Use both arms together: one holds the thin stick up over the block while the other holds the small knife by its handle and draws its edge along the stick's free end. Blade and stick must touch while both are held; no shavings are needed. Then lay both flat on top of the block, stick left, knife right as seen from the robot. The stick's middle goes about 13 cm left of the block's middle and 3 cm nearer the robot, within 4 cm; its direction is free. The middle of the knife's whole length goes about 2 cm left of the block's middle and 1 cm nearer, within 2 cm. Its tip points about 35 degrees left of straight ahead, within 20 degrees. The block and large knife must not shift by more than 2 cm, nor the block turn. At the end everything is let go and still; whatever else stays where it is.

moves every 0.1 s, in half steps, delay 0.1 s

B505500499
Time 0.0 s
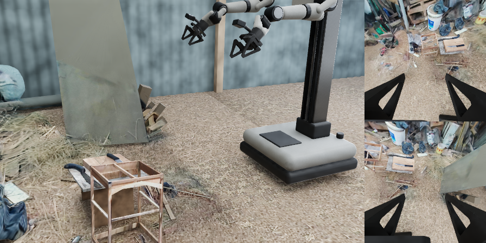C520 R509577768428567481460482590089e620522805 L560574640435565460462518591089e664522696

L504500495 B510500498
L504500495 B515501497
L504500495 B518501497
B520501497
B520501497
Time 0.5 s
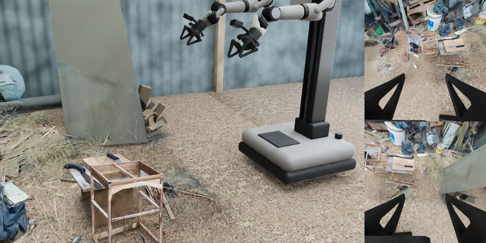C520 R506577768428567482461482590089e617522804 L556574640435565461463518591089e662522695

B520501497
B520501497
B519501497
B519501497
B519501497
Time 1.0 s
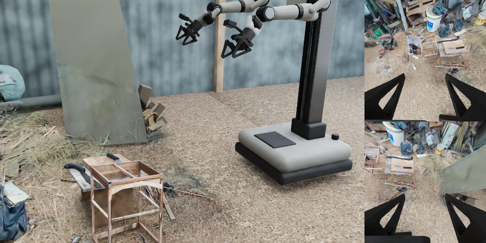C520 R500577766427567482461482591089e612522802 L549574638434565461463518591089e655522692

B520502497
B520502497
B520502496
B520501496
B519501497
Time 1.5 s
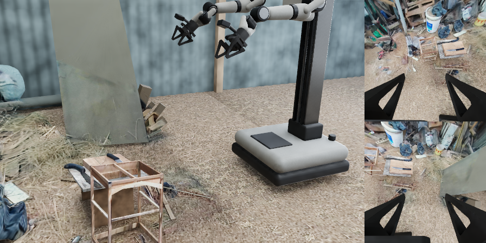C520 R494577765427567483462482591089e606522800 L543574636434565462464518592089e649522690

B519501497
B519501497
B520501497
B520501497
B520501496
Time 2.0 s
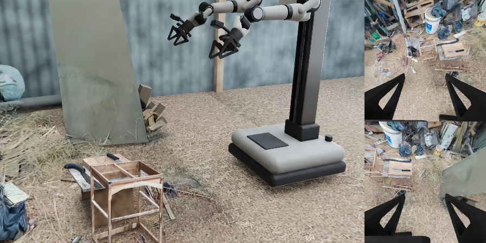C520 R489577764427567483463482591089e601522798 L536574635434565462465518592089e643522688

B520501497
B520501497
B520501496
B519501497
B519501497
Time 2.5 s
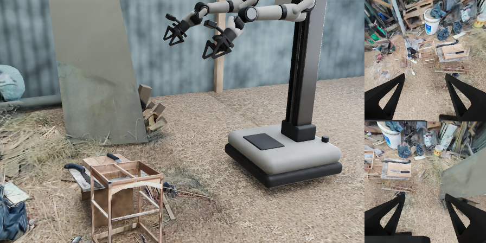C520 R483577763427567484464482591089e596522796 L529574634433565463466518592089e636522685

B519501496
B519501496
B520501497
B520501497
B520501497
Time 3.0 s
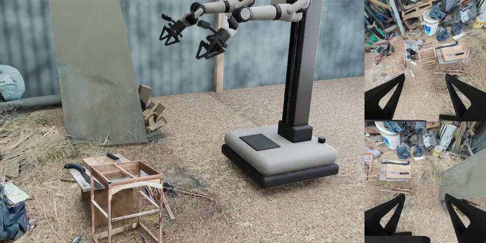C520 R477577762427567485465482592089e590522794 L522574632433565463467518593089e630522683

B520501497
B520501496
B520501496
B519500497
B519500497
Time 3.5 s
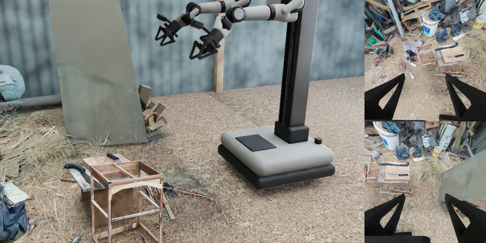C520 R472577761427567485465482592089e585522792 L516574631433565464467518593089e623522681

B519500497
B520500497
B520500497
B520500497
B520500497
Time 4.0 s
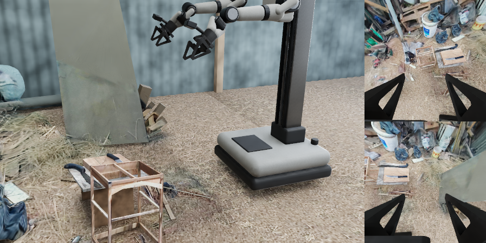C520 R466577760427567486466482592089e579522790 L509574630432565465468518593089e617522678

B520500497
B520500497
B520500496
B519500496
B519500497
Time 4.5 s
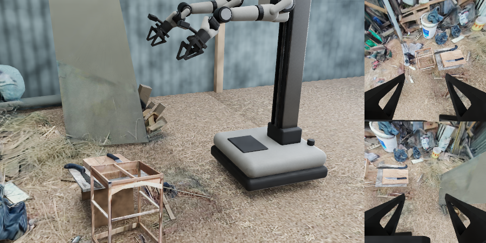C520 R460577759427567487467482593089e574522788 L502574628432565465469518593089e611522676

B519500497
B520500497
B520500497
B520500497
B520500497
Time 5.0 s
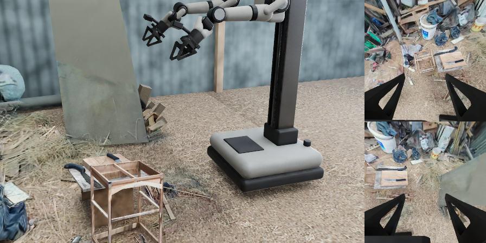C520 R455577759426567487468482593089e568522787 L495574627432565466470518594089e604522674

B520500496
B520500497
B520500497
B519499497
B519499497
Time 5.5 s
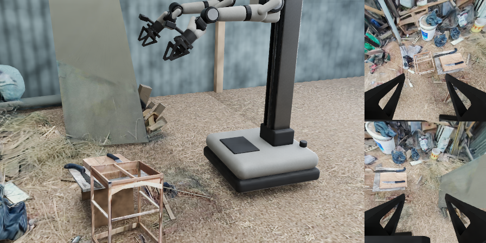C520 R449577758426567488469482593089e563522785 L488574626431565466471518594089e598522672

B519499496
B520500496
B520500497
B520500497
B520500497
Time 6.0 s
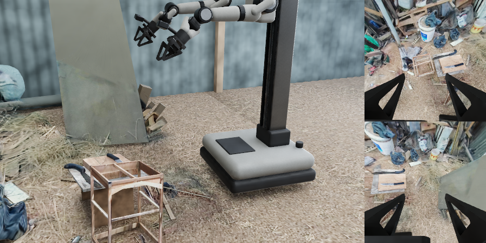C520 R443577758426567489469482594089e557522783 L481574625431565467471518594089e591522670

B520500497
B520500497
B520500496
B519500496
B519500497
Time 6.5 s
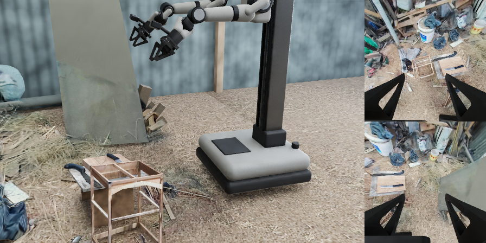C520 R437577757426567489470482594089e551522782 L474574624431565468472518594089e584522668

B519500497
B520500497
B520500497
B520500497
B520500497
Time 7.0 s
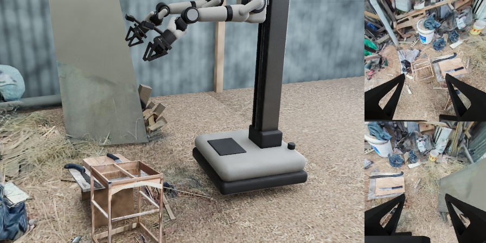C520 R432577756426567490471482594089e546522780 L468574623431565468473518595089e578522667

B520500497
B520500497
B520500496
B520500496
B519500497
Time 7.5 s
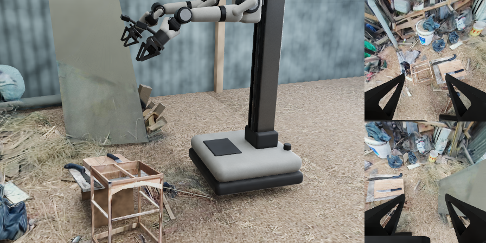C520 R426577756426567490472482594089e541522779 L461574623430565469474518595089e572522665

B519500497
B519500497
B520500497
B520500497
B520500497
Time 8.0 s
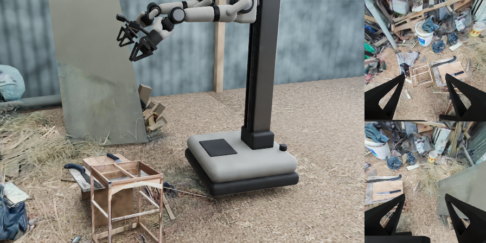C520 R420577755426567491473482595089e535522777 L454574622430565469475518595089e565522663

B520500496
B520500496
B520499497
B520499497
B520500497
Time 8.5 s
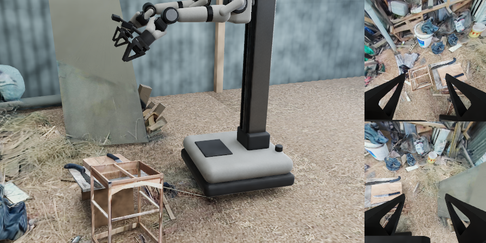C520 R414577755426567492474482595089e530522776 L447574621430565470475518595089e559522661

B519500497
B519500497
B519500496
B520500496
B520500497
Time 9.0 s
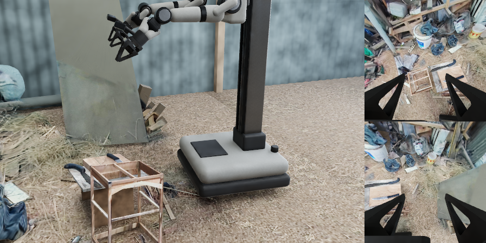C520 R409577755426567492474482595089e524522775 L440574621430565471476518596089e552522660

B520500497
B520500497
B520500497
B520500497
B520500497
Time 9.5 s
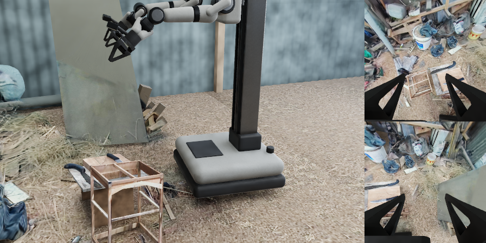C520 R403577754426567493475482595089e518522773 L433574620429565471477518596089e545522658

B520500497
B519500496
B519500496
B519500497
B520500497
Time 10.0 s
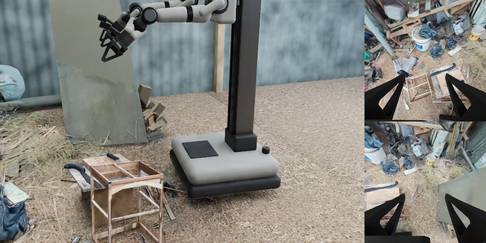C520 R397577754426567494476482595089e513522772 L426574620429565472478518596089e539522657

B520500497
B515500498
B510499499
B505499499
hold
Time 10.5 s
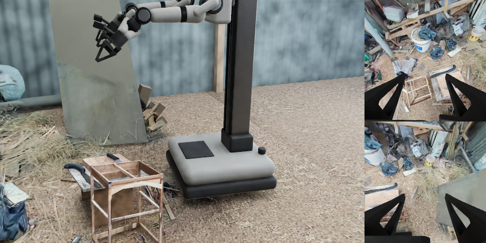C520 R392577754426567494477482596089e508522771 L420574619429565472479518596089e534522656

hold
hold
hold
R508480475500490500460 L498480510497506493460
R515460450500478498460 L496460520496512489460
R523444427500466498471 L491440529493520484460
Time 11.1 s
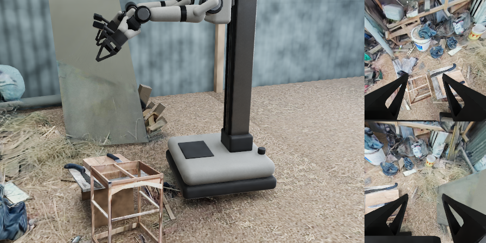C520 R393575751426566492473482595065e508522772 L421572620431567473480519596065e533521654

R525442424499462496492 L487432532494524482465
R525446428499460496500 L488434528492526482480
R521446433501460496500 L489440522492524482493
R520452441501460496500 L492448525492524480500
R520454441501458496500 L490448524490524479500
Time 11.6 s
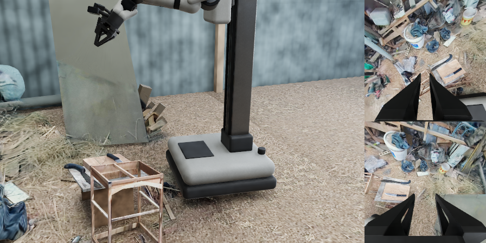C520 R399561733434568468443483581045e507518781 L420559627439577482504526597018e530514644

R518460447501460496500 L489450522490526479500
R518460447500460498500 L489454520492524480500
R518462449500458498500 L491456514492524480500
R517464451500458498500 L493462515490524479500
R512464456500460498500 L493466515490522479500
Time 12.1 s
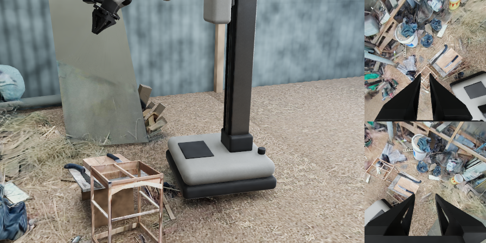C520 R404553719452571448418485555045e499509789 L418549634450586489530529591018e521500635

R512468458500460498500 L490466516492522480500
R513476460501460496500 L490466516492522480500
R512476464502460498500 L491464512490522479500
R512476464502460498500 L489466512490522481500
R512478466502460498500 L487466513490524481500
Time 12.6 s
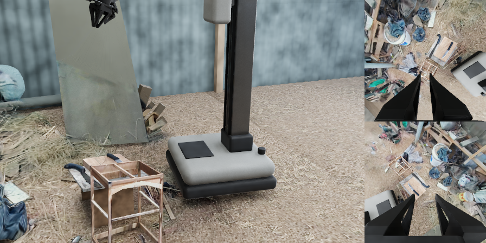C520 R408546707475571434403488523045e491500791 L417543640466594492553526581018e512482631

R510482465502460498500 L485470519492524482500
R512482466502460498500 L484470527492524482500
R513482460500460498500 L484472527492524482500
R513484462500460498500 L484476527492526480500
R512488464501460496500 L483480529492526480500
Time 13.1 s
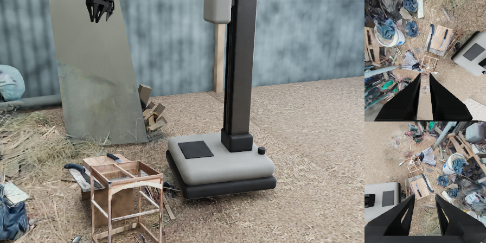C520 R412542699500572431401490489045e484494787 L416539644483598490572519566018e503467635

R514488464500460498500 L485482529494524482500
R510490476500474500500 L488486524496516491500
R509494479500478498500 L490490518496512491500
R510500482502478498500 L495496515494512488500
R508500481502478498500 L494496517494514488500
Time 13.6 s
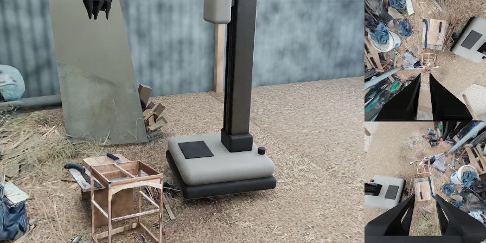C520 R414540693520572434407492464045e479491779 L414537648494599488583512554018e497460643

R508496481500482500500 L491494521498512491500
R505498485500484500500 L492496519498510491500
R507502487500482498500 L495498513496510491500
R505500487502482498500 L494500517496512491500
R503496488502486500500 L494498517497510493500
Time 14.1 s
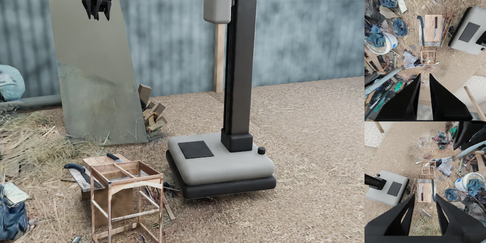C520 R417541689532572438414494449045e476490772 L412537652501599485589505545018e494459648

R502496492500494500500 L496496509498506498500
L499498504
Re496490501
Re496488501
hold
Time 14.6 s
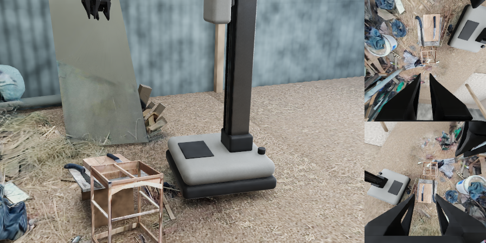C520 R417541687534572440416494446045e475489770 L412537654502599485590505543018e493458650

R496496499
hold
hold
hold
hold
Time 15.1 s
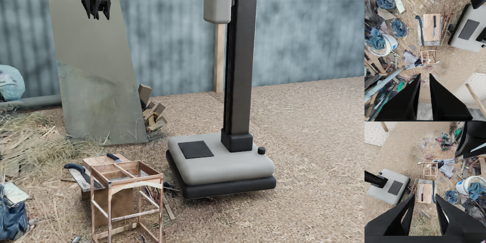C520 R417540687533572439416493446045e474488769 L412537653502599484590505543018e493458650

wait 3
R500514500e500514500 L500514500e500514502
R500528500e500528500 L500528500e500528502
R502540502e500538502 L503542505e500538502
R509544498e496542507 L506548508e500542502
R504544499e494548509 L501546506e500546502
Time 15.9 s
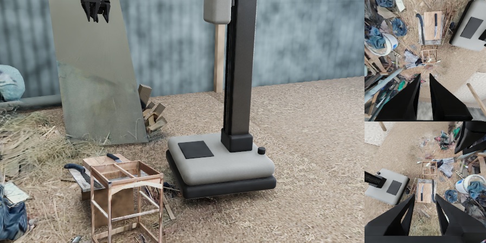C520 R416544688532572439415493447045e475491769 L412540652502598482591506542018e493462650

R504544499e493550511 L503548507e500546502
R504532501e493538513 L501534506e500534502
R504532499e493538511 L499532504e500534502
R502530500e493538511 L498532502e500536502
R502538502e493544515 L501542504e500542502
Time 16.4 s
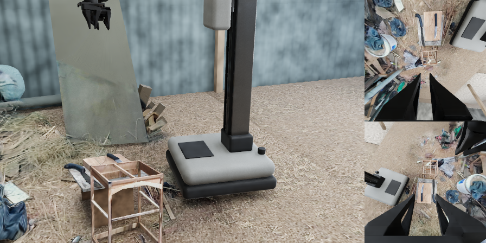C520 R416551688532572438415492447045e475498768 L412547652502598483591506542018e493469650

R508534500e493538515 L503536505e500534502
R504532499e493540513 L501534504e500534502
R502534502e493540513 L500534502e500534502
R502540500e493546511 L498540502e500544502
R502542500e493548511 L502546502e500546502
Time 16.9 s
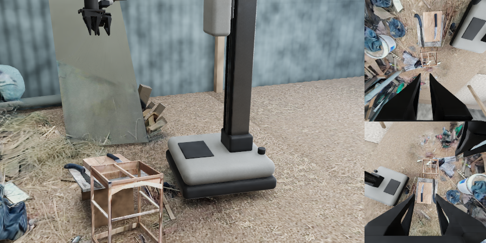C520 R416558688533572439416493447045e475505768 L412554653502599483591505542018e493476650

R502546500e493552511 L502548502e500548502
R502546498e494552509 L500546502e500548502
R502542500e493548513 L500546502e500546502
R504532501e491538512 L502534502e500534502
R504532501e493538511 L500532502e500534502
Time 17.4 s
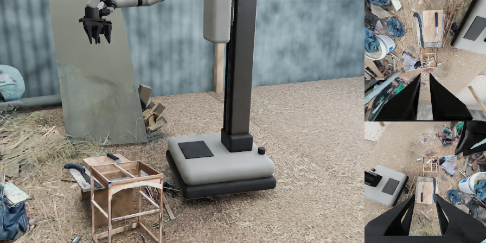C520 R417568687533572439416493446045e475514768 L412564653502599483591505542018e493485650

R500532502e493540511 L498532502e500534502
R502538500e491546512 L502542502e500542502
R506534499e491538514 L503536507e500534502
R506534501e493538513 L502534502e500534502
R502534500e493540511 L500534500e500536502
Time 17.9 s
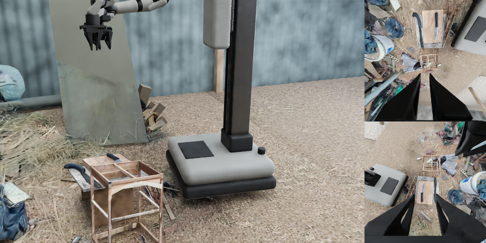C520 R417573687533572439416493446045e475520768 L412570653502599484591505542018e493491650

R502540500e493548511 L498542502e500544502
R502542500e493548511 L502548502e500546502
R504546501e493550513 L502548502e500548502
R504546499e493552511 L498546502e500548502
R502540500e493548513 L500546500e500546502
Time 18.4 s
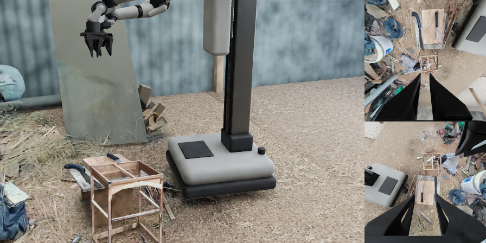C520 R417581688533572439416493447045e475528768 L412577653502599483591505542018e493498650

R502532500e491538512 L501534504e500534502
R502532498e493538511 L499532504e500534502
R500532500e493540511 L498532502e500534502
R502540502e493546513 L502542502e500542502
R506534499e493538515 L501534504e500534502
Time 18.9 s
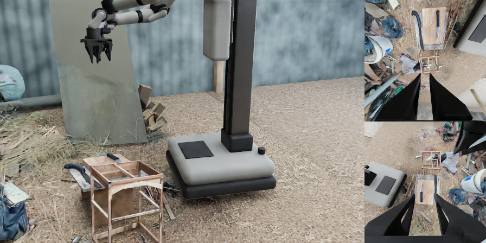C520 R416588688532572438415492447045e475534768 L412584653502598483591506542018e493505650

R504532499e493538513 L500534502e500534502
R502532500e493540513 L500534502e500534502
R502540502e493548511 L500542502e500544502
R502544502e493548511 L502546502e500546502
R502546500e493550513 L502548502e500548502
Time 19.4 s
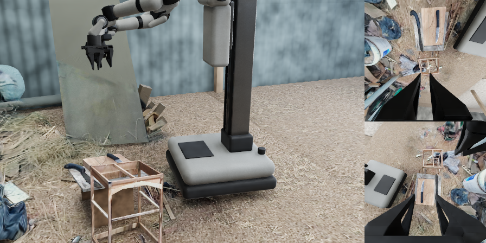C520 R416595688532572439416493447045e475541768 L412591653502599483591505542018e493512650

R502544498e493552511 L498546502e500548502
R502542502e493548513 L500546500e500546502
R504532501e493538515 L501534504e500534502
R504532499e493538511 L499532504e500534502
R500532500e493540511 L498532502e500534502
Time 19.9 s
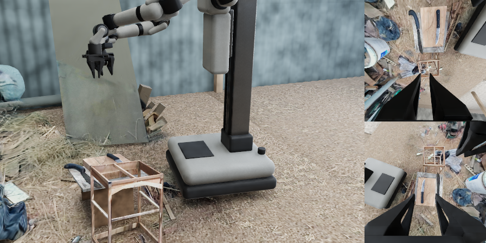C520 R417603687533572439416493446045e475550768 L412599653502599483591505542018e493521650

R502538502e493544515 L502542502e500542502
R508534500e493538515 L503536505e500534502
R506532499e493540513 L502534502e500534502
R502534500e493540513 L498534502e500536502
R500538500e494546509 L498540502e500544502
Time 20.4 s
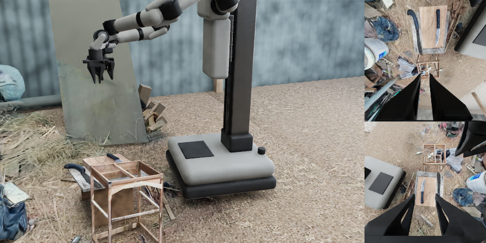C520 R417610687533572439416493446045e475556768 L412605653502599483591505542018e493527650

R502542500e493548511 L502548502e500546502
R504546501e493552513 L502548502e500548502
R504546499e494552509 L500546502e500548502
R500542500e491548512 L502546502e500546502
R502530500e491538512 L502534500e500534502
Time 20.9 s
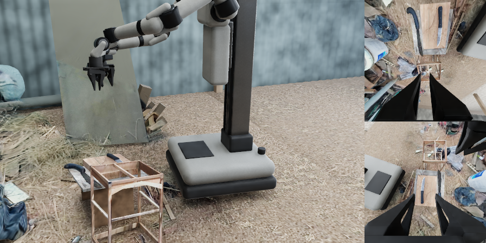C520 R416618688532572439416493447045e475564768 L412614653502599483591506542018e493535650

R502530498e493538511 L500532500e500534502
R502532500e493540511 L498534502e500534502
R502540502e493546513 L502542502e500542502
R506534499e491538514 L503534505e500534502
R504534499e491538512 L500534502e500534502
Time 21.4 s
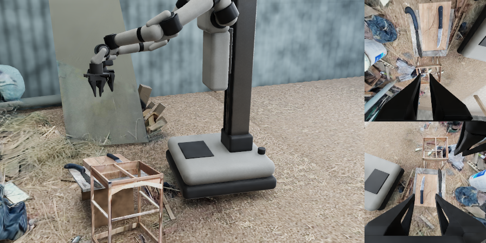C520 R416625687532572439416492447045e475571768 L412621653502599483591505542018e493542650

R502532500e493540511 L498534502e500536502
R502540502e493548511 L498542502e500544502
R504544501e493548513 L504548501e500546502
R506548501e493550513 L502548502e500546502
R502546500e493552511 L498546502e500548502
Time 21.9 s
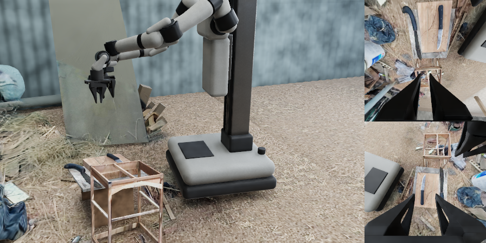C520 R417632687533572439416493446045e475578768 L412628653502599484591505542018e493549650

R498528502e491536512 L500532502e500534502
R502520502e491528512 L501524504e500524502
R502512502e491518512 L502514502e500514502
R502510500e491516512 L502512502e500512502
R504510501e491516512 L500512502e500512502
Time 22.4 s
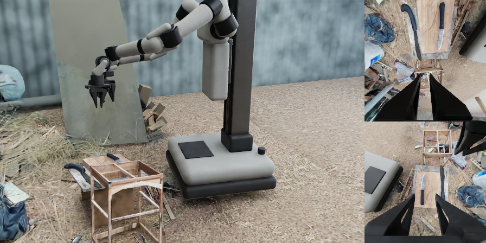C520 R416637688532572439416493447045e475583768 L412633653502599483591505542018e493554650

R504510499e493518511 L498510500e500514502
R500510502e494514509 L498510502e500512502
R500506500e494512509 L500510500e500510502
R500506500e494512509 L500510500e500510502
R502510502e493514511 L500512500e500512502
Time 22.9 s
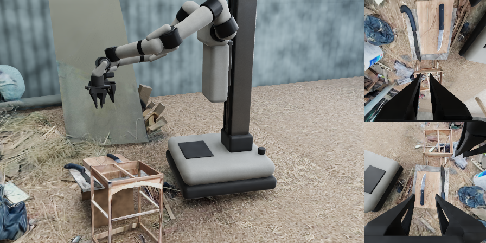C520 R416638688533572439416492446045e475585769 L412634654502599483591505542018e492555650

R504512501e493516511 L500514500e500514502
R502512502e493516511 L500512502e500512502
R502510502e493514513 L500510502e500510502
R502510500e491514512 L499510504e500512502
R504510501e491516514 L499510504e500512502
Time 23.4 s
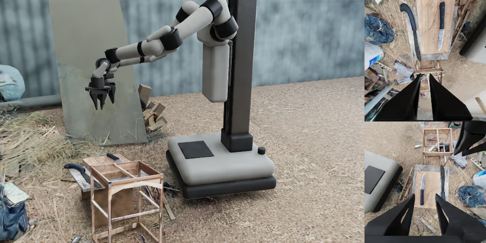C520 R416639688532572438415493447045e475586768 L412635653502598483591505542018e493556650

R503510503e492516517 L501510504e500510502
R504508501e493514513 L500508502e500510502
R500504502e493510511 L498506500e500506502
Re494506509 Le500504502
Re494506509 Le500504502
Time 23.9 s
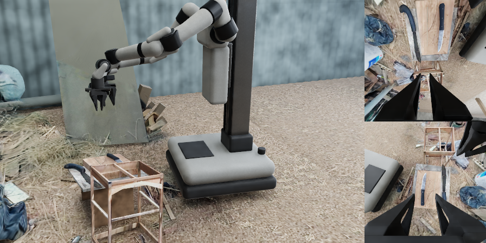C520 R417641688533572439416493446045e475587769 L412636654502599484591505542018e492558650

Re494506509
Re494506509
Re494506509
Re494506509
Re494506509
R500516502e500516500 L500516500e500516502
R500530502e500530500 L500530500e500530502
R504540499e499540504 L502542500e500540502
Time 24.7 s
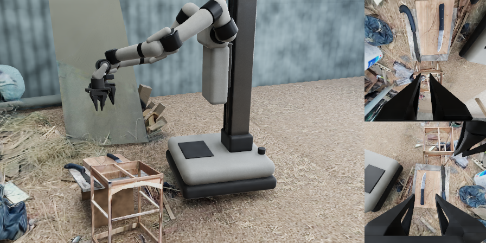C520 R415640688532572439416492447045e475588768 L412637653502599484591505542018e492559650

R513550499e496546509 L505546503e500542502
R506552499e495550511 L501544504e500546502
R502550500e496552509 L498544500e500546502
R500546502e493548511 L500544500e500544502
R504548501e493550513 L499546504e498546502
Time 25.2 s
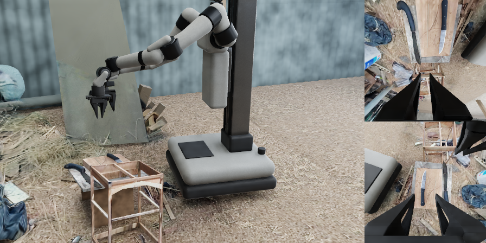C520 R416649688533572439416493447045e476596767 L412646653502599484590505542018e493567650

R502548498e493552511 L500544502e500546502
R500544502e493550513 L502544502e500544502
R502548500e493552513 L500544500e500546502
R504550499e493552511 L498544500e500546502
R500548500e496550509 L498544498e500546502
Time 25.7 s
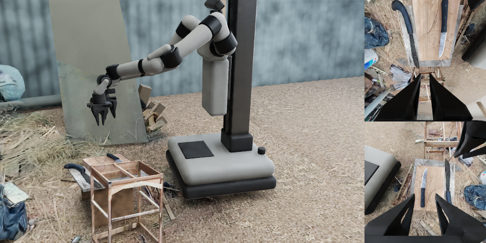C520 R417658687533572439416493446045e475605767 L412655654502599485590504542018e492576650

R500544502e493548511 L502544500e500544500
R502550500e493550511 L500546500e500546500
R504550499e496552509 L498544500e500546502
R502546500e493548511 L500544500e500544500
R502550500e493552513 L502546502e500546500
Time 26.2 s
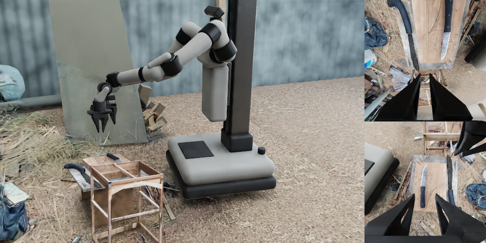C520 R416667688533572439416493447045e476613767 L412663653502599484590505542018e493584650

R502548498e494552509 L500544500e500546500
R498546502e496550509 L498542498e500546502
R500544502e496548509 L500544498e500544502
R502550500e493550511 L500546500e500546502
R502550498e496550507 L498544502e500546502
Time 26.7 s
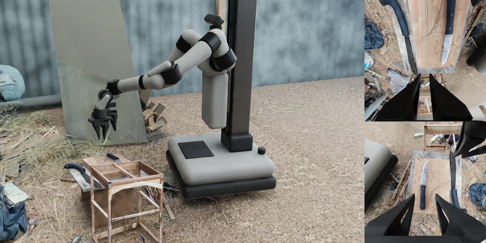C520 R417675688533572439416493446045e475622767 L412672654502599484590505542018e492593650

R500546500e493548511 L502544500e500544500
R502548500e493552511 L502546500e500546500
R502548498e496552509 L500544500e500546500
R502546500e493548511 L500544500e500544502
R504550501e493550513 L500544500e500546502
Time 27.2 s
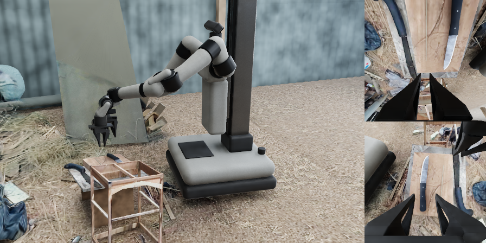C520 R416684688533572439416493447045e476631767 L412681653502599484590505542018e493602650

R502550498e495552511 L498542500e500546500
R500544502e493548513 L500542500e500544500
R502536502e493540515 L502534500e500534502
R502526500e493528511 L500520500e500522502
R500514500e493518511 L498508500e498510502
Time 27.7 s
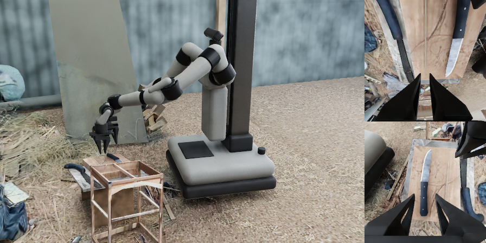C520 R417692687534572440416494446045e476638767 L412689654502599485590504543018e493610650

R498510500e493514511 L498506500e498508502
R500510502e493514511 L500508500e500508502
R502514502e493516513 L500506500e500508500
R502516500e493516513 L500508500e500510500
R502516498e494518509 L498508500e500512502
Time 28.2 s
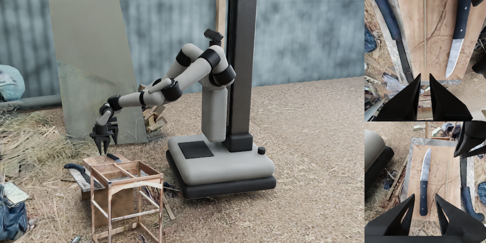C520 R417694687534572440416493446045e475640767 L412690654503599485590504542018e493611650

R498512502e496514507 L498508498e500510502
R498510502e496512507 L500508498e500508502
R498510500e496512507 L500508498e500508500
R502514500e496512509 L500508498e500510500
R502514500e496514509 L502510500e500512500
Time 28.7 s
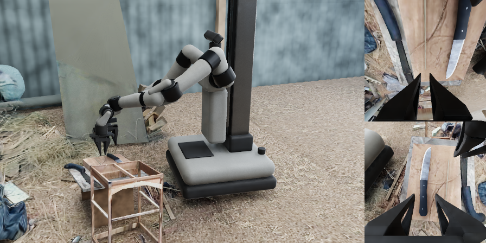C520 R416694688533572439416493446045e475641768 L412691654502599484591505542018e492612650

R502514502e495514511 L500510500e500510502
R502516502e493514511 L500510500e500510502
R502516502e493516513 L500508500e500510500
R502514500e493516513 L500508502e500510500
R502516498e494518509 L498508500e500512502
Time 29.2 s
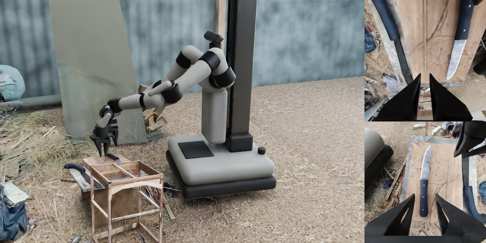C520 R417696687534572439416493446045e475642767 L412693654502599485590504542018e493614650

R500512502e496514507 L498508498e500510502
R500510500e496510507 L500506498e500506502
R498506500e496508507 L500504498e500504500
R500506500e496508507 Le500504500
R500506502e496506509 Le500504502
R500508502e496506509 Le500504502
R500506500
Re496506507
R500504500e496506509
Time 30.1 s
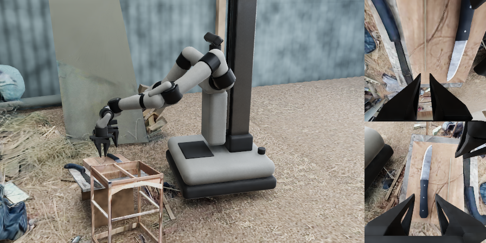C520 R417697687534572439416493446045e475644768 L412693654502599484590505542018e492615650

Re496506509
Re496506509
Re496506507
R502524500500502502500 L500522498
R503540503 L501538496498498498500
R505540505502502500500 L503538497
R504530499 L499530504
R499524494 L494522501
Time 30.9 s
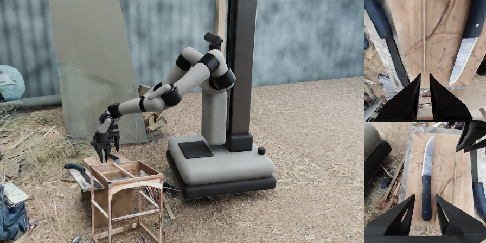C520 R418704689532573439415494447045e476645767 L413700652505598483590503544018e492618652

R500522492 L495522503
R499516494e494492490 L500520498
R499512496e494492492 L498514500
R499510496 L496512501
R495506493 L496514501
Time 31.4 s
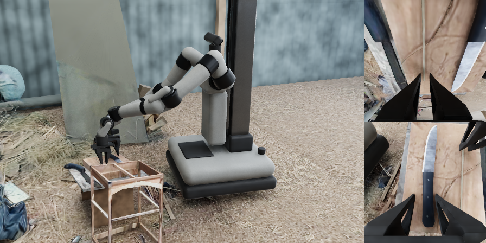C520 R418709688532573440415494447045e476645764 L413704652504599483590503543018e492620653

R497508493 L498516500
R497510495 L498514500
R497506497 L496508499
L496506501
L498504500
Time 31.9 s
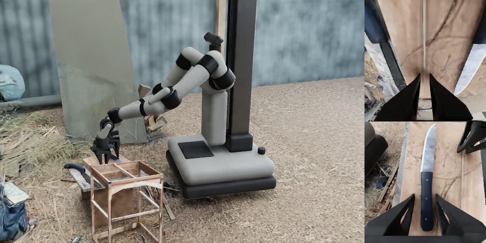C520 R418711687532572439415494447045e476645762 L413706652504599483590504543019e491621654

L500504502
L500504502
L500504500
L500506500
L500504500
L500504500
L500504502
L500504502
L500504502
L500504500
R500500500500500500490 L500504500502500502492
R500502500500500500490 L500506500502500502492
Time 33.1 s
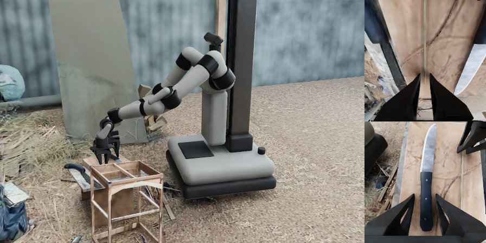C520 R418711687532573439415493447044e475645762 L412706652504599483590504543018e491621654

R500502500500500500460 L501506496500500500483
R500502500500500500465 L502504498500500498488
R502502502500500500477 L502504500
R502502500500500500477 L502504498
R500500500500500500477 L503504497
R497476497 L507490489500502498498
R495452495499500504490 L508478483500506498498
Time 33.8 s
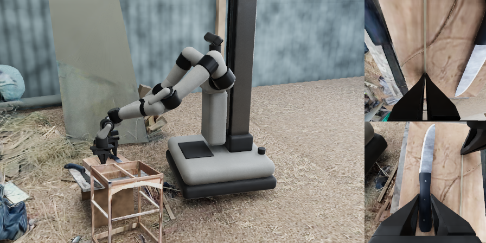C520 R418710687532573439415493447024e475645763 L412706652503599484591505542002e492621653

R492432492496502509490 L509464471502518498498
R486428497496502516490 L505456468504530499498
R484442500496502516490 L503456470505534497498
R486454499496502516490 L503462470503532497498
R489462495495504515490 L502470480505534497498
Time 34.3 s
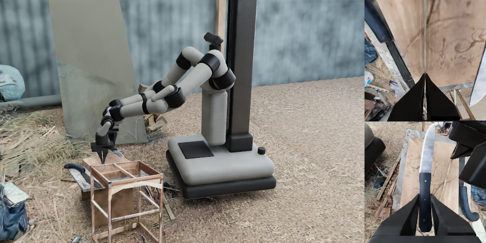C520 R415696685524574438416483448024e476643770 L413700647500599487598503522002e496617644

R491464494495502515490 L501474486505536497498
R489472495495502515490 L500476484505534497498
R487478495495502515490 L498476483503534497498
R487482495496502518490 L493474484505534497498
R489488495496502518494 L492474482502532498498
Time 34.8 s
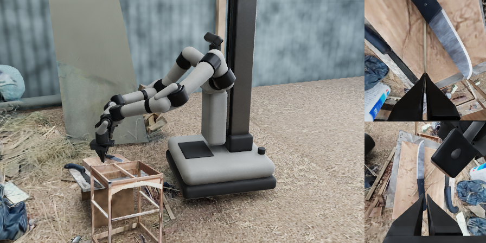C520 R412688684512573433418469451003e476642774 L413696646499600493599500488002e499614640

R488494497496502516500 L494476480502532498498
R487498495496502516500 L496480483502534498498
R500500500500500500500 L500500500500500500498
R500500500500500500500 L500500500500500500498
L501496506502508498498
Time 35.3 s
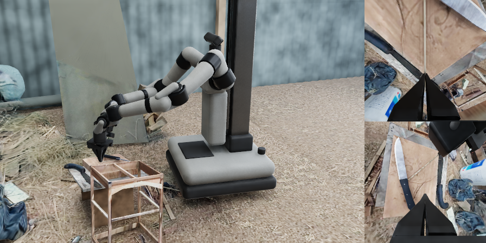C520 R409686683503573431421460454000e477642775 L412694642498600496596500471002e499613639

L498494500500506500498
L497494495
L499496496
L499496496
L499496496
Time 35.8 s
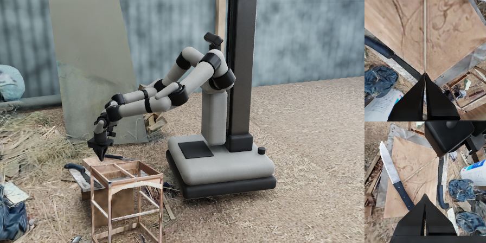C520 R409686683503573431421460454000e477642775 L412694644499600497595500468002e499613639

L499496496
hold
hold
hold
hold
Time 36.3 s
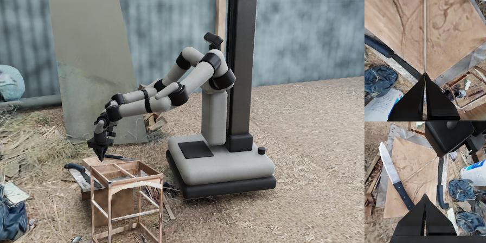C520 R409686683503572431421460454000e477642775 L412694644499600497595500469002e499613639

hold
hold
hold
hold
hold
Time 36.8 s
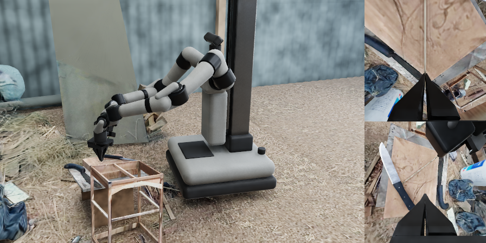C520 R409686683503572431421460454000e477642775 L412693643498600497595501469002e499613639

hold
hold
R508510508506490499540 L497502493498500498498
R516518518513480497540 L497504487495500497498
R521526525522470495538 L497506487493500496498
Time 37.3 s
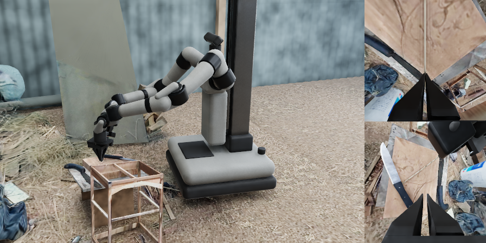C520 R410687683506573432423460450018e476641775 L412693642499600496595500468002e499613639

R519530523524468495517 L497506487492500498498
R520526513522466495505 L496506489493500496498
R521526509522466495500 L497508487491500496498
R517528508522468495500 L496510489491500496498
R513528507521468497500 L498514491491500496498
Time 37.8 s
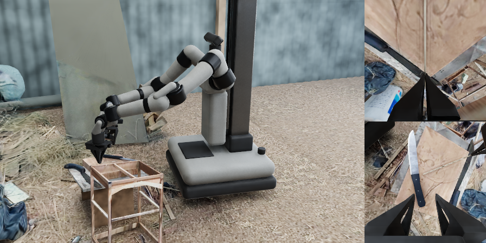C520 R414694689525584452439475425045e472637767 L411694639500599488595496469002e496613643

R514536503519472496500 L498518489493500496498
R515544499515476495500e484468414 L500524490
R513532495509486496500e490470436 L501518496
R514524491503492497500 L504524499
R505520489 L504526499
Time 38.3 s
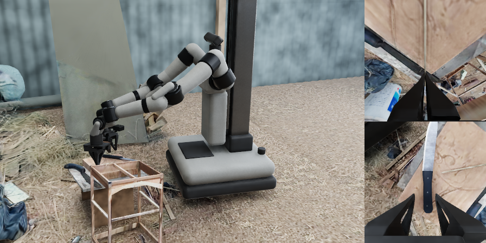C520 R416703691534588468453486413045e469631751 L410696635502598482595493469002e494614646

R507530495 L504526499
R521540499503498495500e506516481 L504524501
R519528498e502504484 L503520503
R510516494 L503518503
R502512492 L505520503
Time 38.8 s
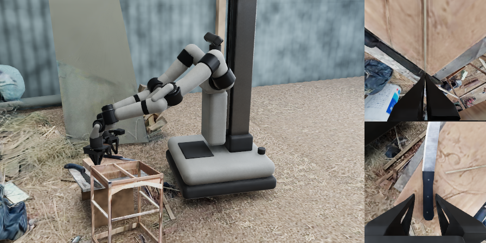C520 R417708690534588468453486413045e470634746 L409698634502598482595493469002e493615647

R508518494 L505522503
R513526497e510518476 L505522503
R509520496e502508480 L505522503
R512512492 L503518503
R512506492 L503514505
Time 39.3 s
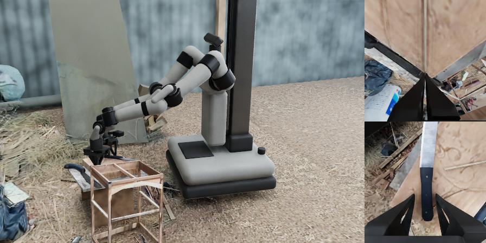C520 R416711690533588466452485414045e471638743 L409700634502598482595493469002e493616648

R508504500 L505512503
R506504501 L505512503
R506504501 L503512503
R506504501 L503512505
R504504501 L503512503
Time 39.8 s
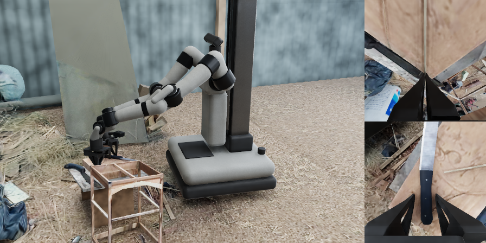C520 R417711689534588467453486413045e472638742 L410700634502598483595493469002e493617648

L503508503
L502506502
hold
hold
R500502500500500500491
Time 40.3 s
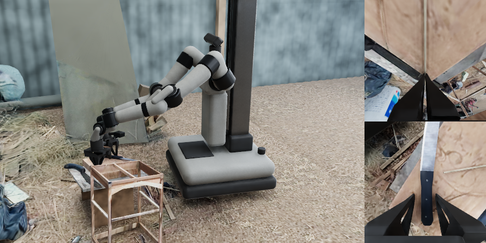C520 R417711689534588468453486413045e472638742 L410701635502599483595493469002e493617648

R500502500500500500491
R500502500500500500494
hold
hold
hold
R500502500500500500465
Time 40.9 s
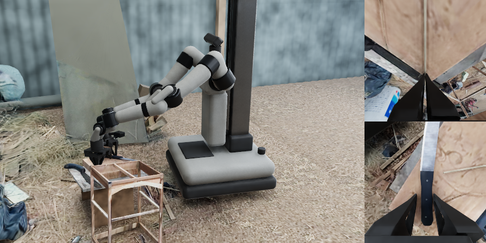C520 R417711689534588468453486413036e472638742 L410702635502599483595493469002e493617648

R500502500500500500465
R500502500500500500477
R500502500500500500477
R500502500500500500477
R500490500 L500490500
R498478500 L500480500
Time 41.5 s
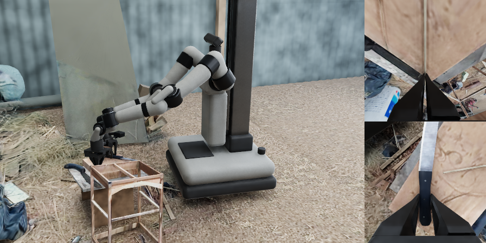C520 R417711689535588468454487412024e471637742 L410702635502599484595493469002e493617647

R491458496 L501472496
R483444494 L496462489
R485458493 L501472488
R492480492 L502488490
R497496493 L504498491
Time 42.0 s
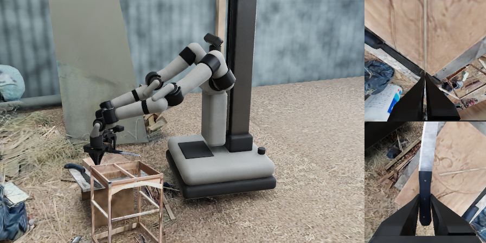C520 R416703689534589470455487412024e468624741 L409697636501599484595494469002e494615646

R501502496 L504498493
R499500496 L503498495
R499500496 L503498495
L501498494
L501498496
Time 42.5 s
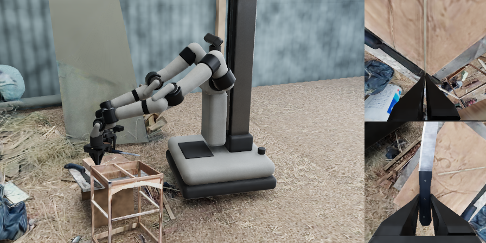C520 R416703688534588468454486412024e468624741 L410697636502599484595493469002e494615646

hold
L501500496
L501502496
hold
hold
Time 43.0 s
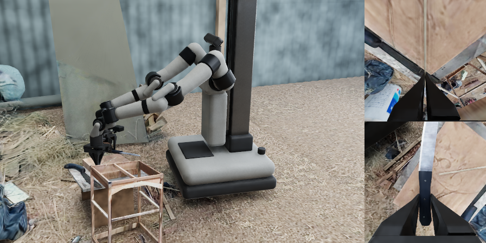C520 R417703688534588468454486412024e468624741 L410697635502599484595493469002e494615646

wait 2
R493500503502502502490e500504502
R473494510501506506490e500508510
R451482520502512511490e499516522
R441476524501512513490e499520533
R460478516500510510490e502524537
R484488507501506504490e503524542
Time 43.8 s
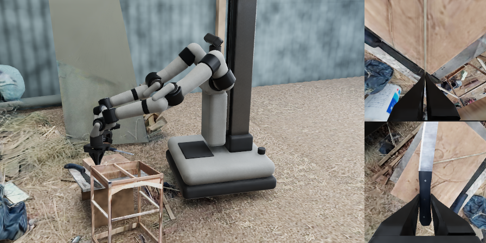C520 R409699690526590465450481415024e468626746 L410697635502599484595493469002e494615646

R515500495498502498490e507526543
R530506492499500494490e507524541
R539510490500498492490e507518532
R528510496499498494490e503512521
R510504500e502506509
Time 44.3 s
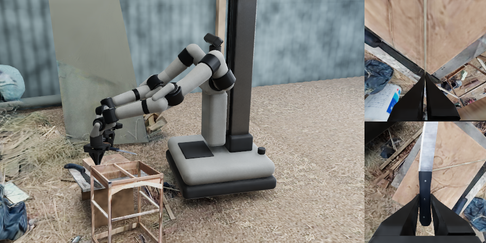C520 R414699688529589464450482415024e469631754 L410697635502599484595493469002e494615646

hold
hold
R499498496
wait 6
R496476499496510507490 L502500502500504500498
R495454497493520513490 L503496503502508500498
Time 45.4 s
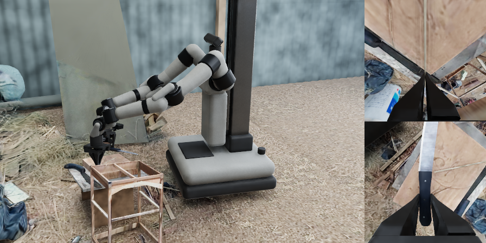C520 R415699687529589464449482416024e469632757 L410697635502599484595493469002e494615645

R491462502494516509490 L504498501502506500498
R482474514493522511490 L502494502506508499498
R488474506491528514490 L503494507510512500498
R498480500492518510490 L499494506508508502498
R491490504493520511490 L501494504508508502498
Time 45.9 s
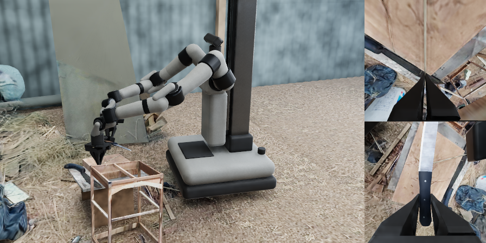C520 R413689686511588454438470427024e471630771 L411696636502599487592493461002e495614644

R488492499491528514490 L502490509510514502498
R489492495488530516490 L502488511512514503498
R489500495489526514490 L500488510512512503498
R490506498492520510490 L497488514510510502498
R493510496494514509490 L497490514508508502498
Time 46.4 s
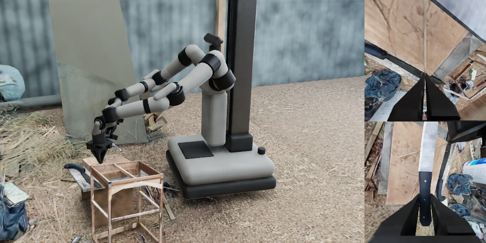C520 R409685684490584446428457446024e473630779 L412693638502600494587496451002e496613643

R489510493496512507490 L497490514508506502498
R487510493496512509490 L497490514507506504498
R489508493496510507490 L497492512505504503498
R499508494497504503490 L500496502
R501506496 L498498502
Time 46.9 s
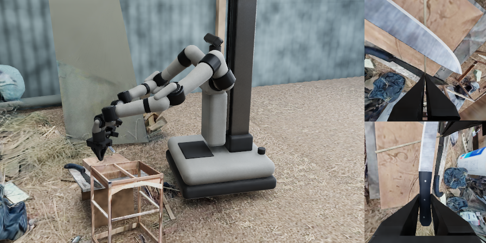C520 R407687684480581445425451455024e474632779 L412691640500600498585499447002e496613642

R501504496 L499500504
hold
hold
hold
hold
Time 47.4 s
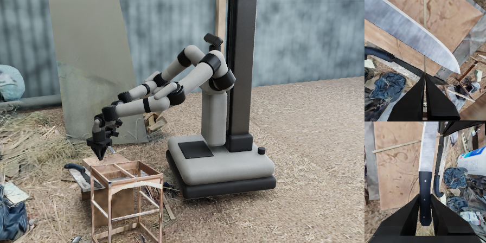C520 R407687684480581445425451455024e475633779 L412691641500600499585499447002e496613642

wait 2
R502516500
R506532499
R510534508
R511526517
R512514527
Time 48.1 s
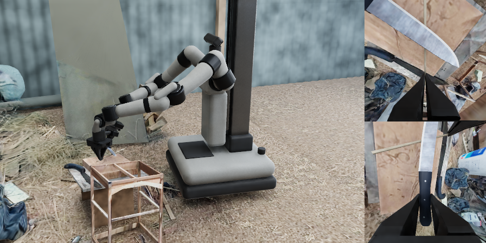C520 R408691683479580444425450456024e476635780 L412691641500600499585499447002e496613642

R518512539
R521514542
R523518542
R523518542
R523518542
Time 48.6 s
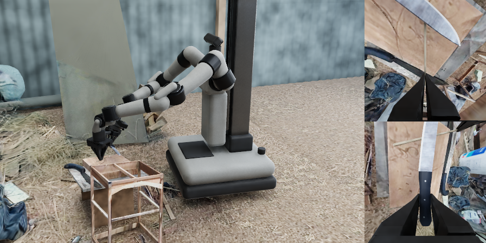C520 R412693691478580445426449455024e478634787 L412691641500600499585499447002e496613642

R526520541
R524520538
R517514526
R512500521
R514486518
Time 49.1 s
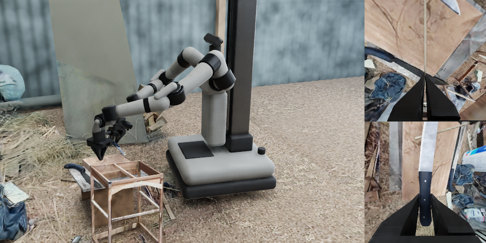C520 R417696699478581445426450455024e482632793 L412691641500600499585499447002e496613642

R511472515
R503464513
R500474508
R501492506
R501502506
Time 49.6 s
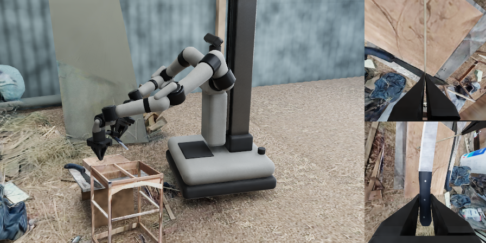C520 R419690700479580444427449455024e483628797 L412691641500600499585499447002e496613642

R501502504
R501502504
R501502504
R501502504
hold
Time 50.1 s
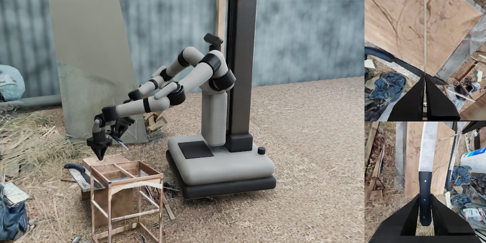C520 R419690700479580444426450455024e483628797 L412691641500600499585499447002e496613642

hold
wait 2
R501504496497510493490 L503506497498506500498
R501504494497522487490 L508510494496510499498
R504506493496528483490 L510512490495512497498
R505506489494528480490 L512512490493514496498
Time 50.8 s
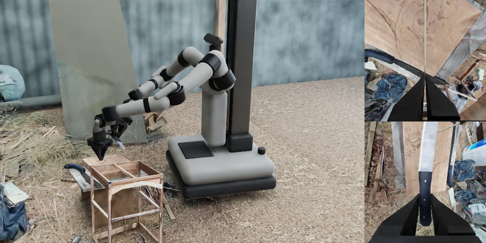C520 R418691702478582447419455464024e483629797 L413691641500600498582499443002e496613642

R505510487494530480490 L512510490492514498498
R503510486494530480490 L514508493492514498498
R507510479494530482490 L516508491493514496498
R507512477494532482490 L515504489492514498498
R511514470494532482490 L510502490492514498498
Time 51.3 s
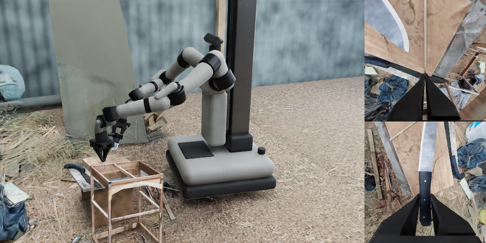C520 R419693700480584450405471489024e482634793 L415692639501600493575495434002e497613641

R511516468494530480490 L510502490492516498498
R513518462492530480490 L510502492492516498498
R511522461494532482490 L510502492492514498498
R513528460496532481490 L512506492492514498498
R520534455495530478490 L512506494492514498498
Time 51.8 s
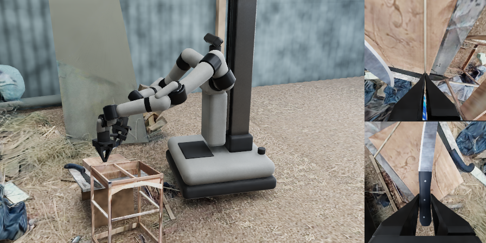C520 R422696692481585451402488517024e481643783 L418692638500599488567491426002e498612640

R518532449494532480490 L512510492492514498498
R520534447494532480490 L510514492492514498498
R517524463497518487490 L506512493495510497498
R513524470498512491490 L507522497497506497498
R507526477499514494490 L506528501497504497498
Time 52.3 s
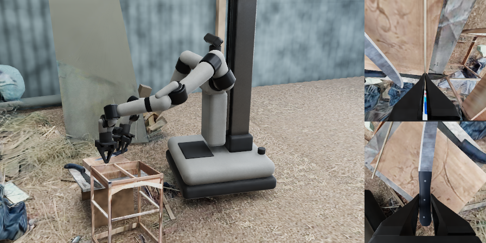C520 R427702682484586451408504539024e484656769 L419693636500598483559486420002e498612640

R509532477499514494490 L506530501498504500498
R510522482499506496490 L505526505
R499516494 L504526499
R493514503 L503526495
R496514501 L504528499
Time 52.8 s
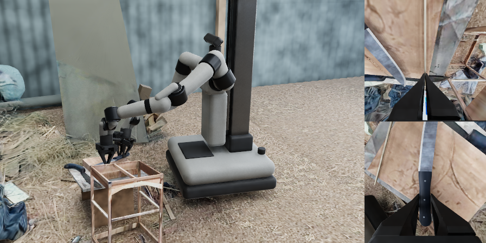C520 R429706679485586452411510544024e486659764 L419697636499598482557486419002e498613640

R496512499e495494503 L506522501
R496512499e493494503 L506522501
R498510500 L504524499
R496512501 L504528499
R498514498 L506528499
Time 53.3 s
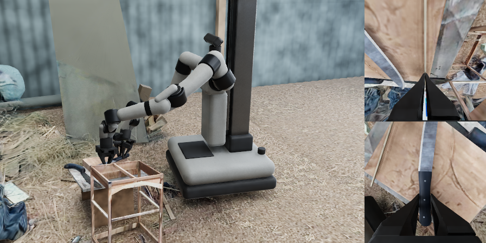C520 R428708678485586452411510545024e485658764 L419700636498598482557486419002e497615641

R498512500 L506522499
R498508500 L506516501
R498508502 L506512501
R498508502 L506512501
R498508502 L506512501
R496508501 L506512501
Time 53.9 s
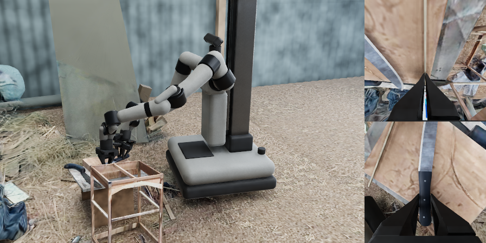C520 R428708678485586452411509545024e485658764 L419701635499598482557486419002e497616641

R498506502 L504510501
R500504500 L502506500
hold
hold
R500502500500500500521 L500502500500500500514
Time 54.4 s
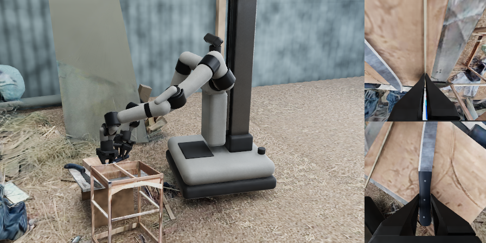C520 R428709679484587452411509545024e485658764 L420702635499598482557485419002e497617642

R500502500500500500521 L500502500500500500512
R500502500500500500519 L500502500500500500510
hold
hold
hold
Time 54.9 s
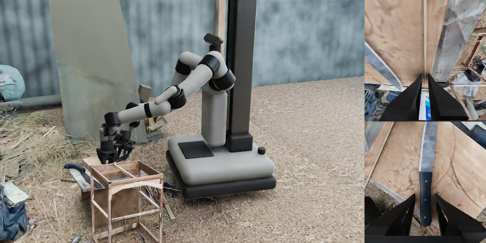C520 R428709679484586452411509545043e485658764 L420703636499598482557485419013e497616641

hold
R500484502 L500482502
R499466506 L499464506
R495436513500500500517 L504434501498500500540
R489414520500500502517 L506408491496500501540
R485414529500500502510 L512404482496498501533
R489422530 L517412477496498501513
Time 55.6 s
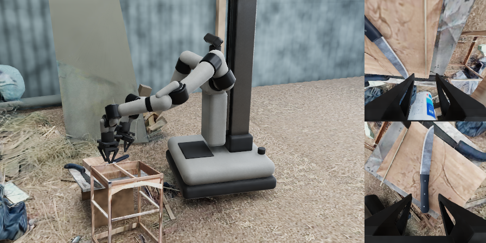C520 R427696681483586452411507545058e483656766 L421691638500599483556486418050e500611638

R495458521 L514450483496498499505
R501486506 L507482489
R509502498 L503498497
R511506498 L504502499
R511506498 L504502499
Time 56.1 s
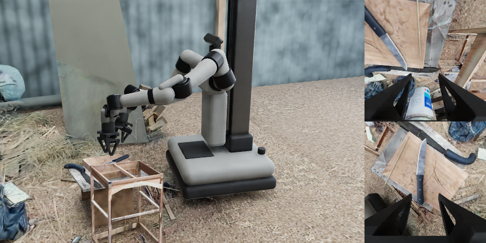C520 R424687684481586452411505546059e481652768 L422681636499598482556486419059e503604635

R511504498 L505502497
R506504499
hold
hold
hold
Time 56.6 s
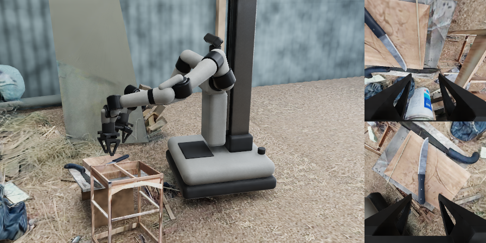C520 R425688684483586452411507545059e481652768 L423682636500598481557485419059e503604635

hold
hold
hold
hold
hold
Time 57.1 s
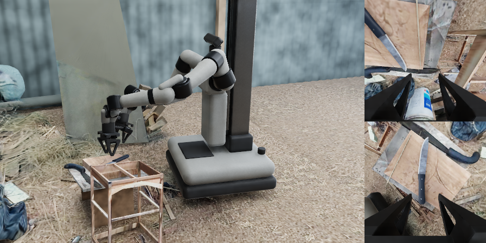C520 R425688684483586452411507545059e481652768 L423682636500598481557485419059e503604635

hold
hold
hold
hold
hold
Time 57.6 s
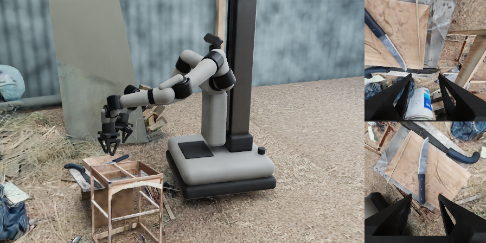C520 R425688684483586452411507545059e481652768 L423682636500598481557485419059e503604635

done
